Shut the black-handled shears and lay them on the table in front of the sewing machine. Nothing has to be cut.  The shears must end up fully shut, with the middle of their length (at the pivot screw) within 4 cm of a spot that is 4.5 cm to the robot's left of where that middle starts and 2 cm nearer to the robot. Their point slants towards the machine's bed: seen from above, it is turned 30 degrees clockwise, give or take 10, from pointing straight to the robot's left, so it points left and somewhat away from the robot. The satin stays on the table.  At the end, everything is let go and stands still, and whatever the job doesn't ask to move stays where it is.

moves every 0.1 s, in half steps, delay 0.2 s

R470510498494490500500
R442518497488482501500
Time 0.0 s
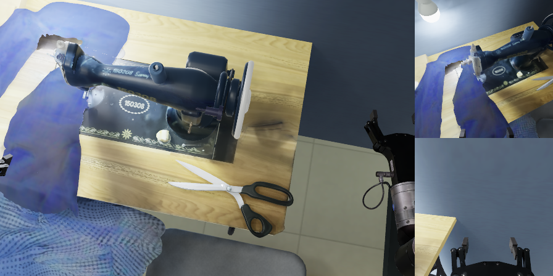C576 R586708313503526596600501497071e573701171 L415680292530583547584500446071e391643184

R442514499490482501500
R442512499490482499500
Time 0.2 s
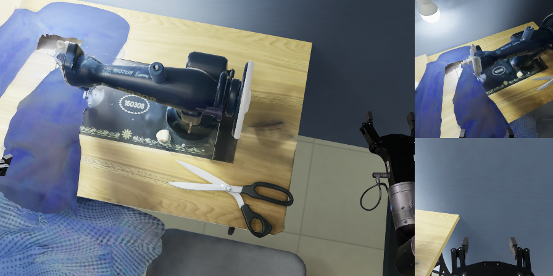C576 R581711312497531595600501503071e574701171 L415680292530583547584500446071e391643184

R432516496488478499500
R434512496490480499500
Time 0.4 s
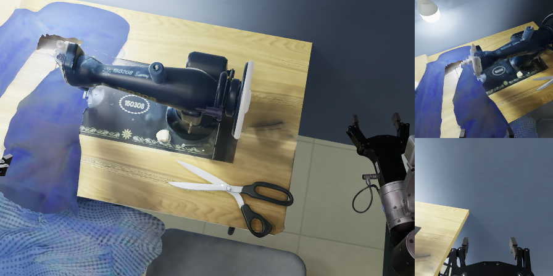C576 R575713312491534593600502509071e575701172 L415680292530583547584500446071e391643184

R438512494488480499500
R432516492486476499500
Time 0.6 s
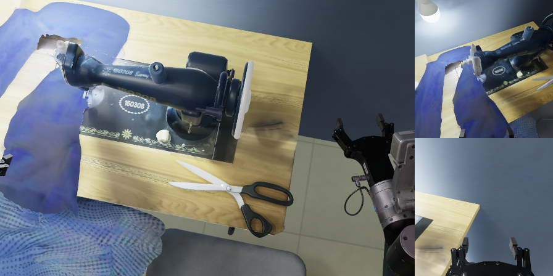C576 R568714311484538591599502516071e577701173 L415680292530583547584500446071e391643184

R440510494490480497500
R438512492488480495500
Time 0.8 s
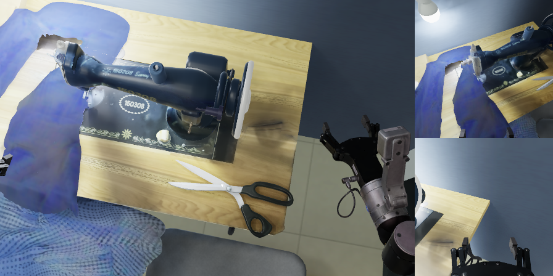C576 R562716310477543587597504524071e579701174 L415680292530583547584500446071e391643184

R431516488486476495500
R442508491490478497500
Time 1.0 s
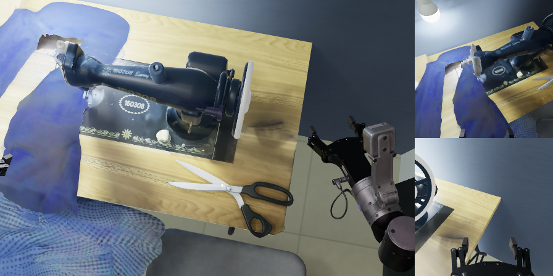C576 R556718309472548583595504530071e581701177 L415680292530583547584500446071e391643184

R445510489488478495500
R437516484486476493500
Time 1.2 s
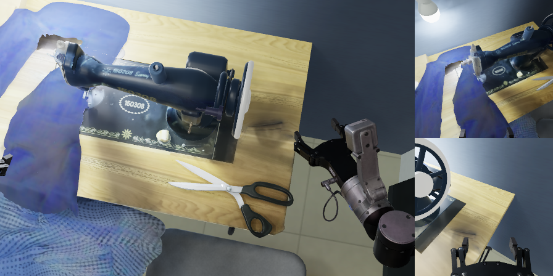C576 R549719308465551579592504538071e583701179 L415680292530583547584500446071e391643184

R449510489490480493500
R449512485488480493500
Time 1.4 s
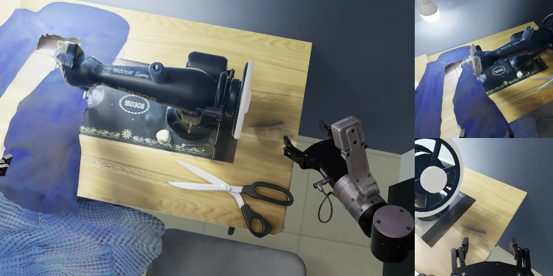C576 R543721306460556573589504545071e585701182 L415680292530583547584500446071e391643184

R441516478485474489500
R455510485490480491500
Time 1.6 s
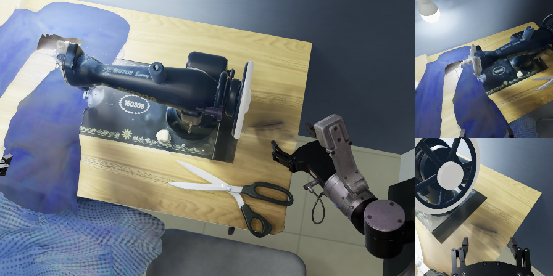C576 R538722305457560568586505551071e587701186 L415680292530583547584500446071e391643184

R457506483491480489500
R446514471485474487500
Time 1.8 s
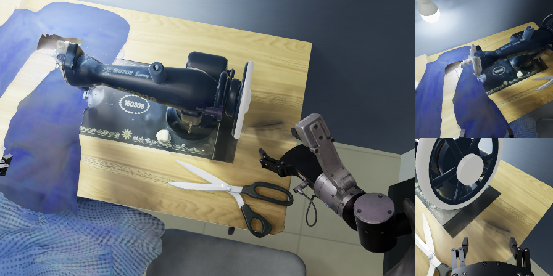C576 R532723303453564561582504558071e589701190 L415680292530583547584500446071e391643184

R442510468487468483500
R450510469487468481500
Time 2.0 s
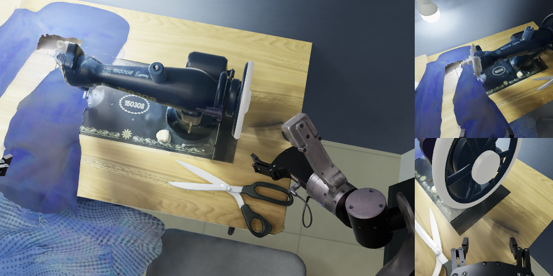C576 R527725299451569553576505565071e591701195 L415680292530583547584500446071e391643184

R458508465487470479500
R464506466489472477500
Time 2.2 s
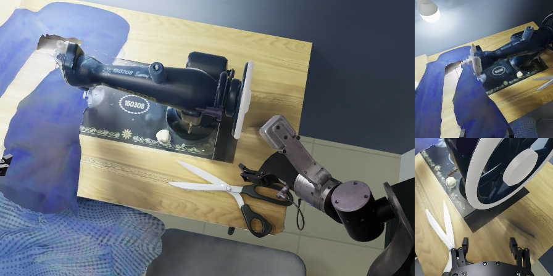C576 R521726295450575543568504573071e594699202 L415680292530583547584500446071e391643184

R476506464489472475500e609380647
R496506468490474467500e593358658
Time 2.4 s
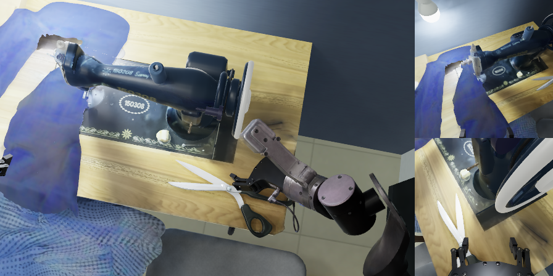C576 R516727291448578535560504580071e600695211 L415680292530583547584500446071e391643184

R507506480492482471500e561384622
R521508481492482469500e540390605
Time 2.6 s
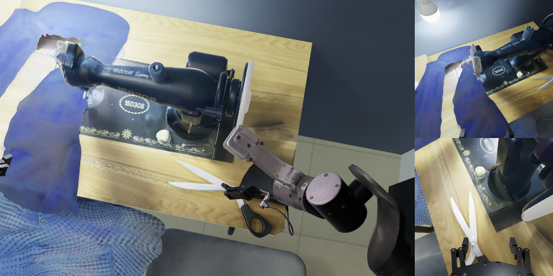C576 R513727287450582528554504584071e607686221 L415680292530583547584500446071e391643184

R523504487496482472500
R513500489497484480500
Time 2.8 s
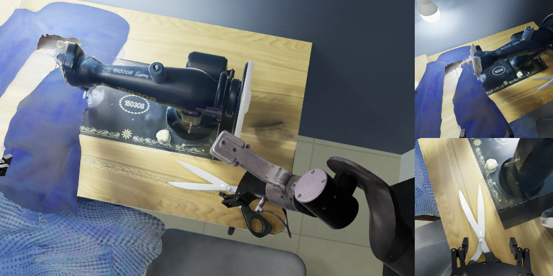C576 R514728284457588521549503587071e611676232 L415680292530583547584500446071e391643184

R511500491497488484500
R514500493497492486500e500446538
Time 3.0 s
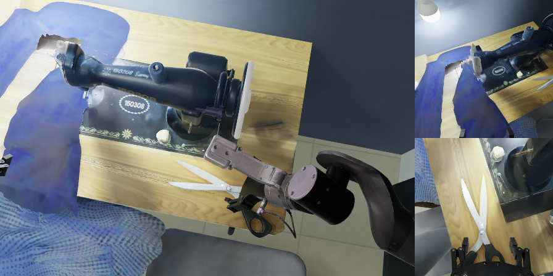C576 R515728282462591518544501590071e612669238 L415680292530583547584500446071e391643184

R514500497497494488500
R512500497497494490500
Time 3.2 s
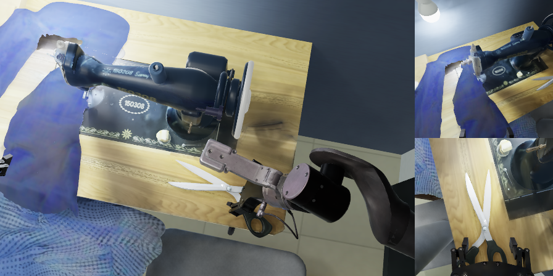C576 R517729280467593515541501591071e612664242 L415680292530583547584500446071e391643184

R510500493497494490500
R510500495497494490500e494456526
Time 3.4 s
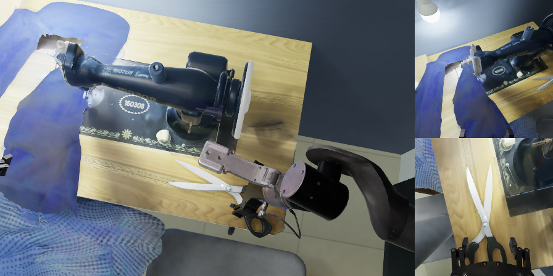C576 R518729280469594513540501592071e611660244 L415680292530583547584500446071e391643184

R506498500500496494500e497468518
R504498506
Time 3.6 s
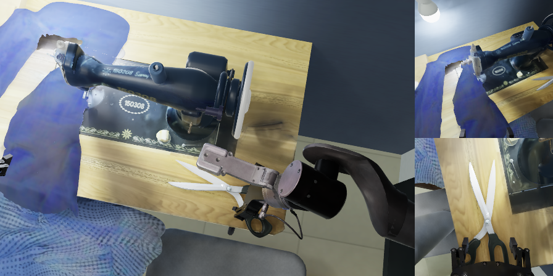C576 R519729278472596510538501593071e611657247 L415680292530583547584500446071e391643184

hold
hold
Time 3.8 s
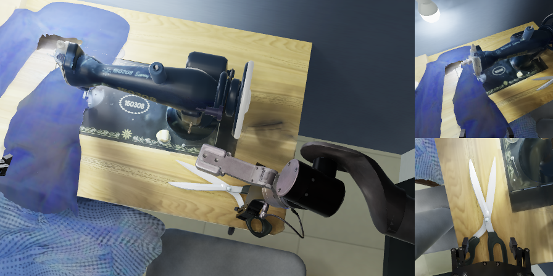C576 R519729279473596511537500593071e611655248 L415680292530583547584500446071e391643184

hold
hold
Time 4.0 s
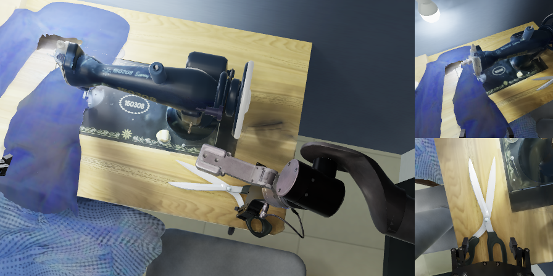C576 R519729279473596511537500593071e610655248 L415680292530583547584500446071e391643184

R496504500
R492508498498500498500
R490510497e485482519
R492512498498500496500e485472523
R500512504
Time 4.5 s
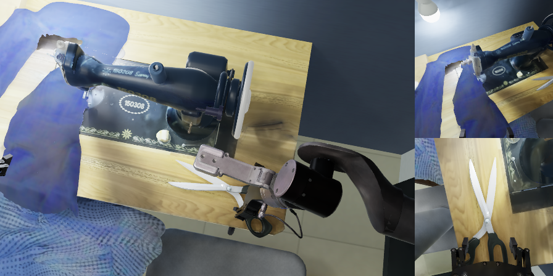C576 R517730278473596509537501593071e609654249 L415680292530583547584500446071e391643184

R498512502500500496500
R498514500e485474519
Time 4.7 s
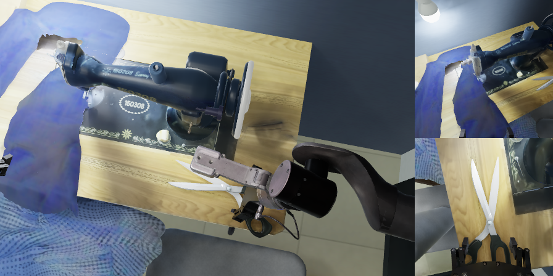C576 R517731278475596510537500593071e608652251 L415680292530583547584500446071e391643184

R498516498496500496500e483466523
R504512506500498494500
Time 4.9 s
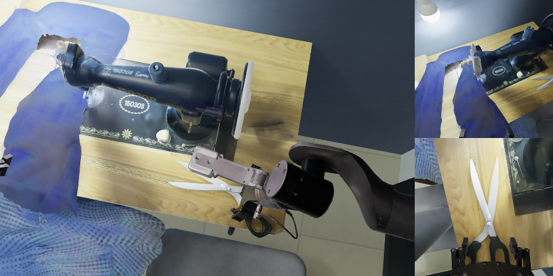C576 R516732278475596509537501593071e607650252 L415680292530583547584500446071e391643184

R500512506
R500516502e489476513
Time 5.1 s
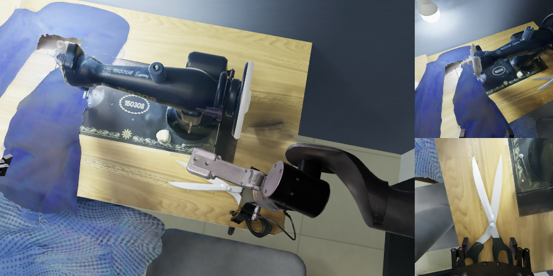C576 R517734278477597509537500593071e606648254 L415680292530583547584500446071e391643184

R500516500e487466515
R504512504
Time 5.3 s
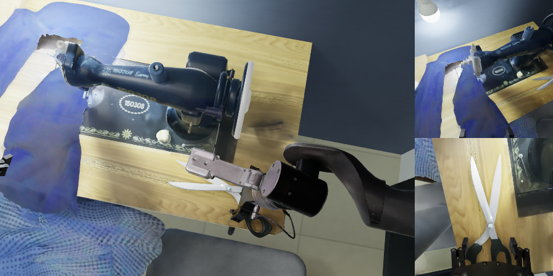C576 R516735278477597509537501593071e605646255 L415680292530583547584500446071e391643184

R502512504
R500512502
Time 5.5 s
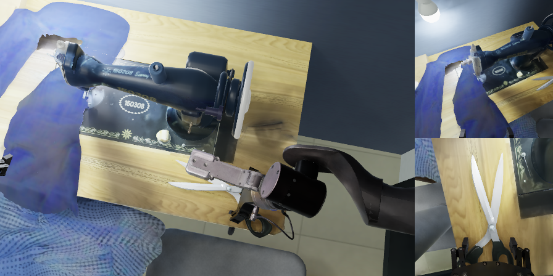C576 R517736278477597509536500593071e604644256 L415680292530583547584500446071e391643184

R500512500e487478511
R500508498e489476511
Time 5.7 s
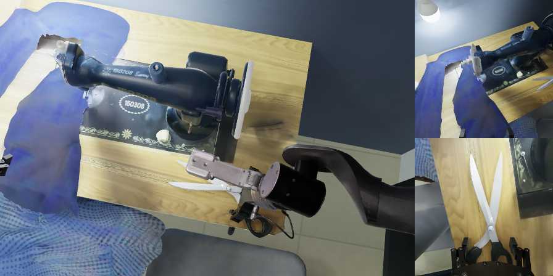C576 R517737279477597509536500593071e603643256 L415680292530583547584500446071e391643184

R504500504
hold
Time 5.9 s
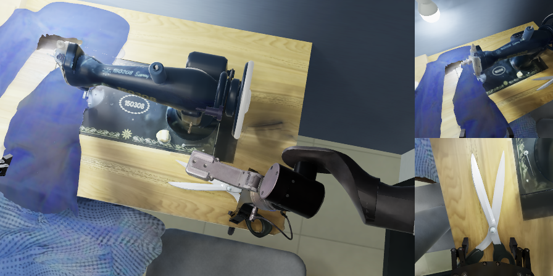C576 R517738278477597509536500593071e602642257 L415680292530583547584500446071e391643184

hold
hold
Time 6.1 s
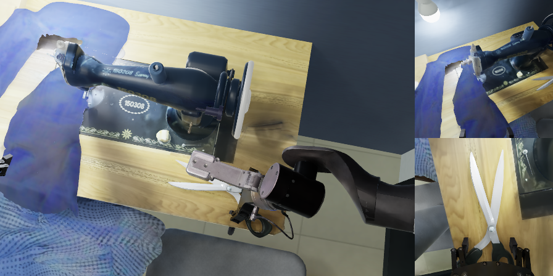C576 R517738278477597509536500593071e602641257 L415680292530583547584500446071e391643184

R500500502500500500460
R500500502500500500460
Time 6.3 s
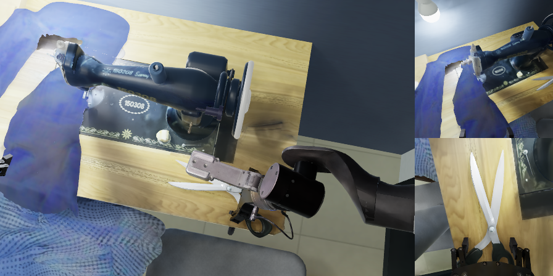C576 R517738278477597509536500593071e602641257 L415680292530583547584500446071e391643184

R500500500500500500460
R500502500500500500468
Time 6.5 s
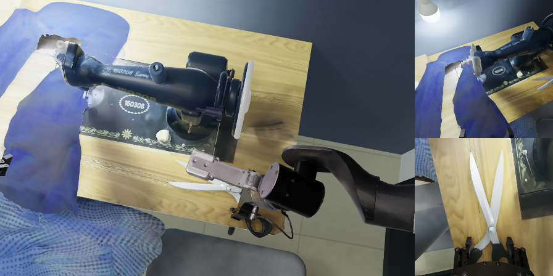C576 R517738278477597509536500593041e602641257 L415680292530583547584500446071e391643184

R500500500500500500476
R500500500500500500476
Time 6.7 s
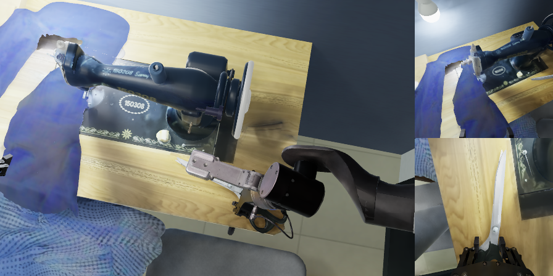C576 R517738278477597509536500593034e602641257 L415680292530583547584500446071e391643184

R500500500500500500476
hold
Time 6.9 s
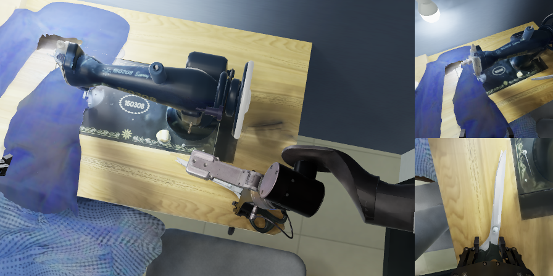C576 R517738278477597509536500593034e602641258 L415680292530583547584500446071e391643184

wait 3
R490488495500506500490
R482474493500510500490
R463474484498510502490
R457484481500510502490e467492518
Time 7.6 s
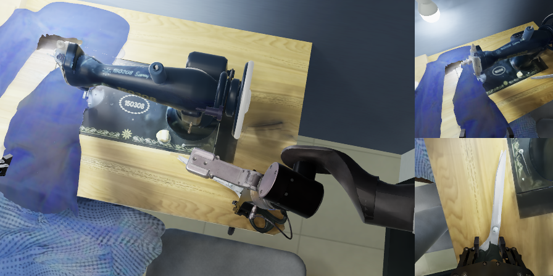C576 R516736278479597510541500591034e601642258 L415680292530583547584500446071e391643184

R459490482500508500490e465488520
R473492488500506498490
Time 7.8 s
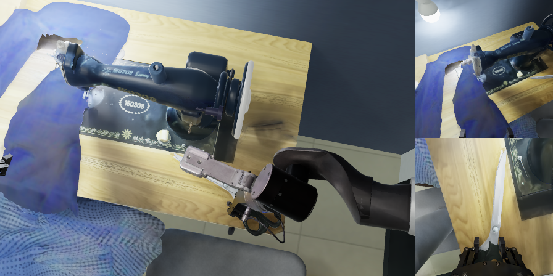C576 R511735276478597510545501589034e599641259 L415680292530583547584500446071e391643184

R482494495
R484498497502504502490
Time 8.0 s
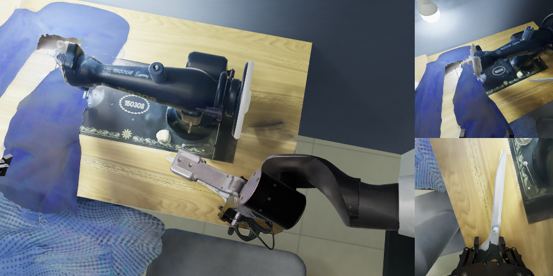C576 R509734275480597510547500588034e596641261 L415680292530583547584500446071e391643184

R484504495
R483506491500504502490e484500507
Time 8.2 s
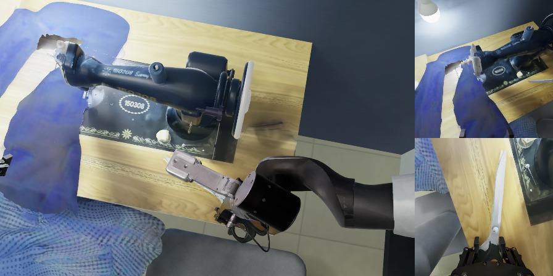C576 R508734275480597512548500588034e595641261 L415680292530583547584500446071e391643184

R485506491e484498507
R488504497500504500490
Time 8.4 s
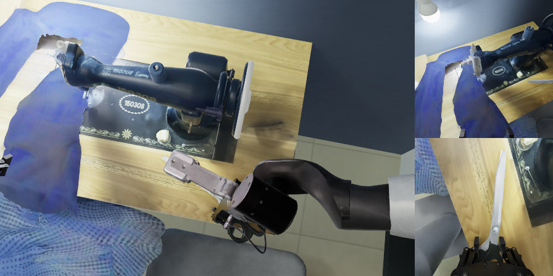C576 R506735274479597511550501587034e593641262 L415680292530583547584500446071e391643184

R488504497
R490504495
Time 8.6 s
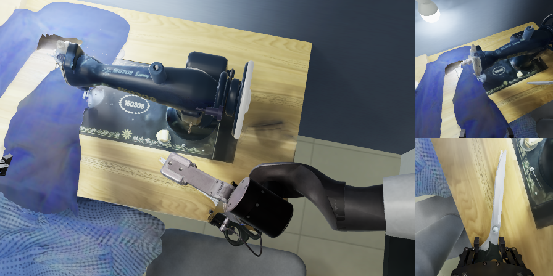C576 R505735274479597512551500586034e592641262 L415680292530583547584500446071e391643184

R494502498
hold
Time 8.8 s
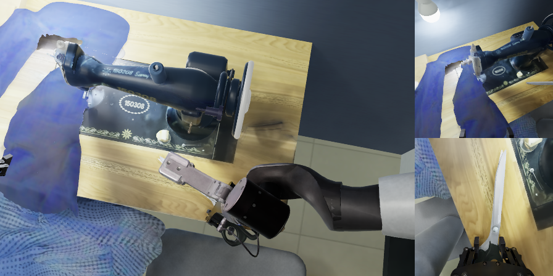C576 R504736273479597512551500586034e591642263 L415680292530583547584500446071e391643184

hold
hold
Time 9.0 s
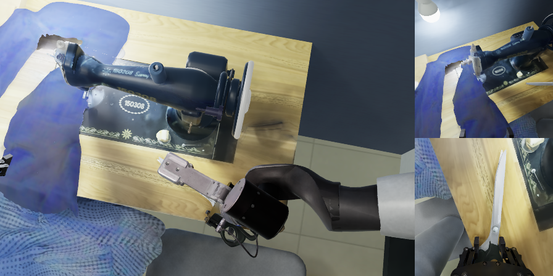C576 R504736273479597512551500586034e591642263 L415680292530583547584500446071e391643184

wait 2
R496504498500502500490
R496510498
R498510498
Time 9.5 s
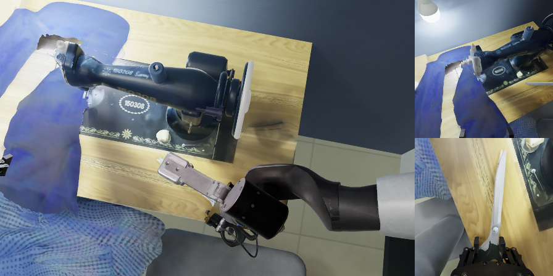C576 R504736273479597512552500586034e591642263 L415680292530583547584500446071e391643184

R502508500
R500506500
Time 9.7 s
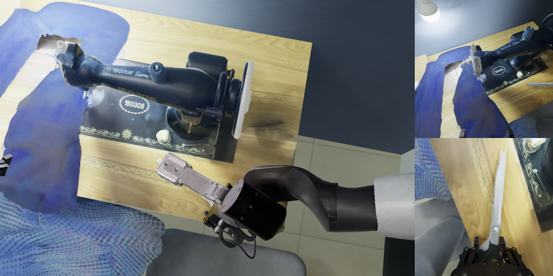C576 R504737273479597512552501586034e590643263 L415680292530583547584500446071e391643184

R500504500
hold
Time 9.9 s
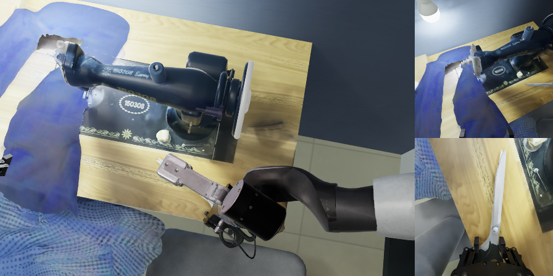C576 R504738273479597512552500586034e590643263 L415680292530583547584500446071e391643184

hold
hold
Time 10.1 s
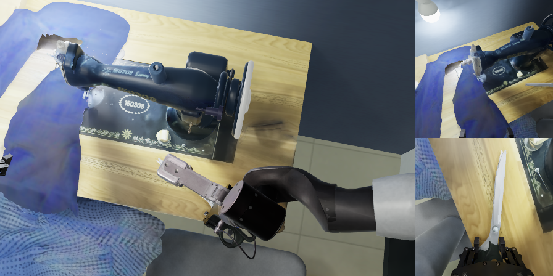C576 R503738273479597512552500586034e590643263 L415680292530583547584500446071e391643184

R500502502500502498518
R500502502500502500518
R500500500500500500516
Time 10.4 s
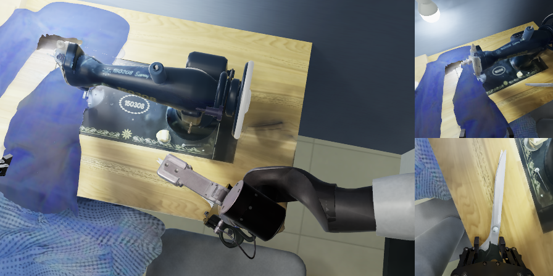C576 R503738273480597512552500585036e590643263 L415680292530583547584500446071e391643184

hold
hold
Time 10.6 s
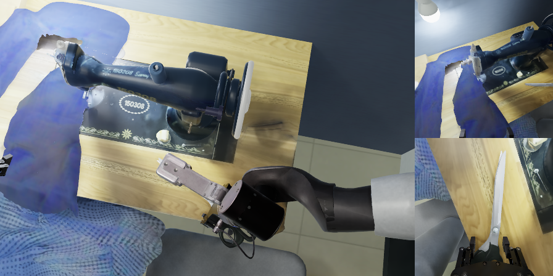C576 R503738273479597512552500585051e590644263 L415680292530583547584500446071e391643184

hold
hold
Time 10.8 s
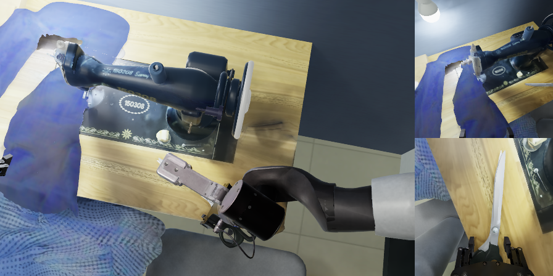C576 R503738273480597512552500585051e590644263 L415680292530583547584500446071e391643184

R500484500500500500519
R500470500502500502519
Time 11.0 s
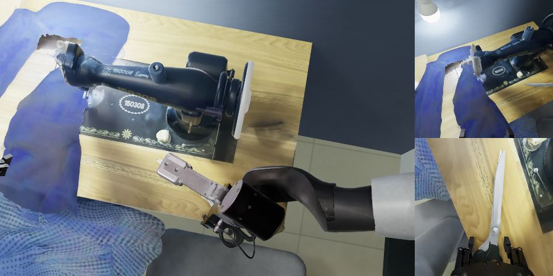C576 R503738273480597512552500585051e590643263 L415680292530583547584500446071e391643184

R502444502504500504513
R506428498504500506500
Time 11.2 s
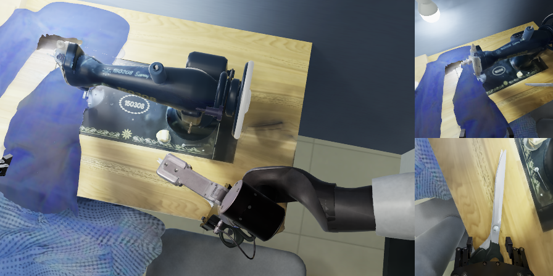C576 R503735273479597512552500585067e591642263 L415680292530583547584500446071e391643184

R510428501506500506500
R514436499506500504500
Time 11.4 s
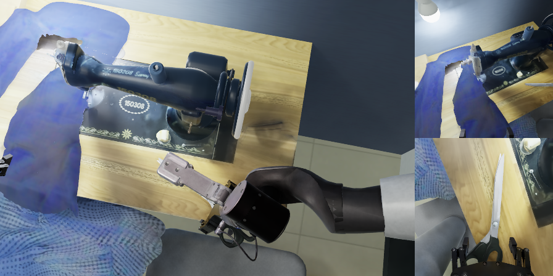C576 R504729272477597513552501585069e593639262 L415680292530583547584500446071e391643184

R508462498
R502484502e508502496
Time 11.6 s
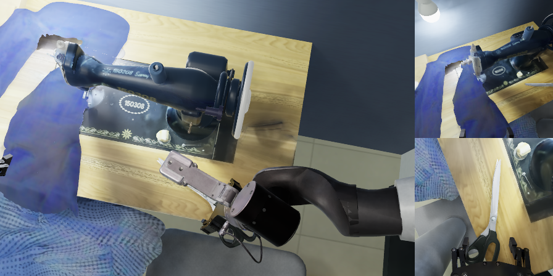C576 R505722271476596514552500585069e596635261 L415680292530583547584500446071e391643184

Re504510498
hold
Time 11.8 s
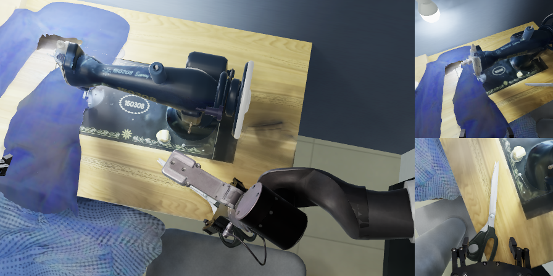C576 R506720272476596516552499585069e597634261 L415680292530583547584500446071e391643184

hold
hold
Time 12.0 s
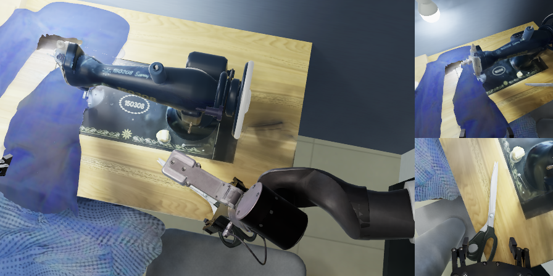C576 R505720272476596515552500585069e597635260 L415680292530583547584500446071e391643184

hold
hold
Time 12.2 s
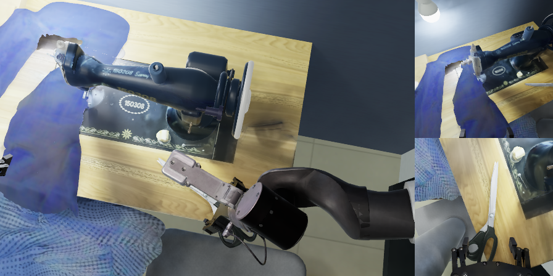C576 R505720272476596515552500585069e598635260 L415680292530583547584500446071e391643184

hold
hold
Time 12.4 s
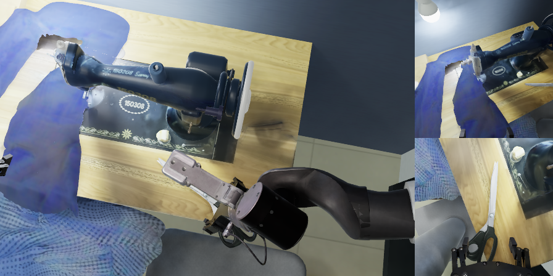C576 R506720272476596515552500585069e598635260 L415680292530583547584500446071e391643184

hold
hold
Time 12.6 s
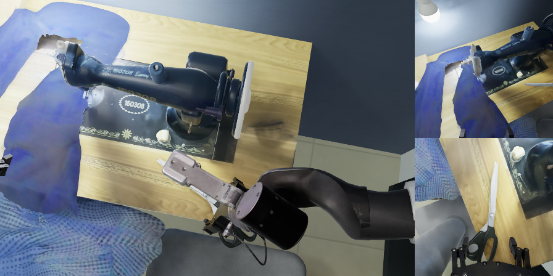C576 R505720272476596515552500585069e598635260 L415680292530583547584500446071e391643184

hold
hold
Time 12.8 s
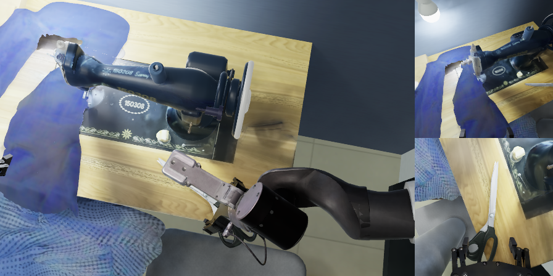C576 R505720272476596515552500585069e598635260 L415680292530583547584500446071e391643184

hold
hold
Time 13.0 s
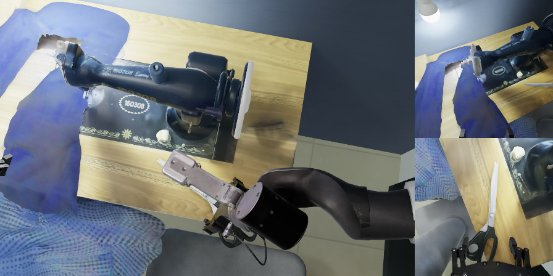C576 R505720272476596515552500585069e598635260 L415680292530583547584500446071e391643184

done
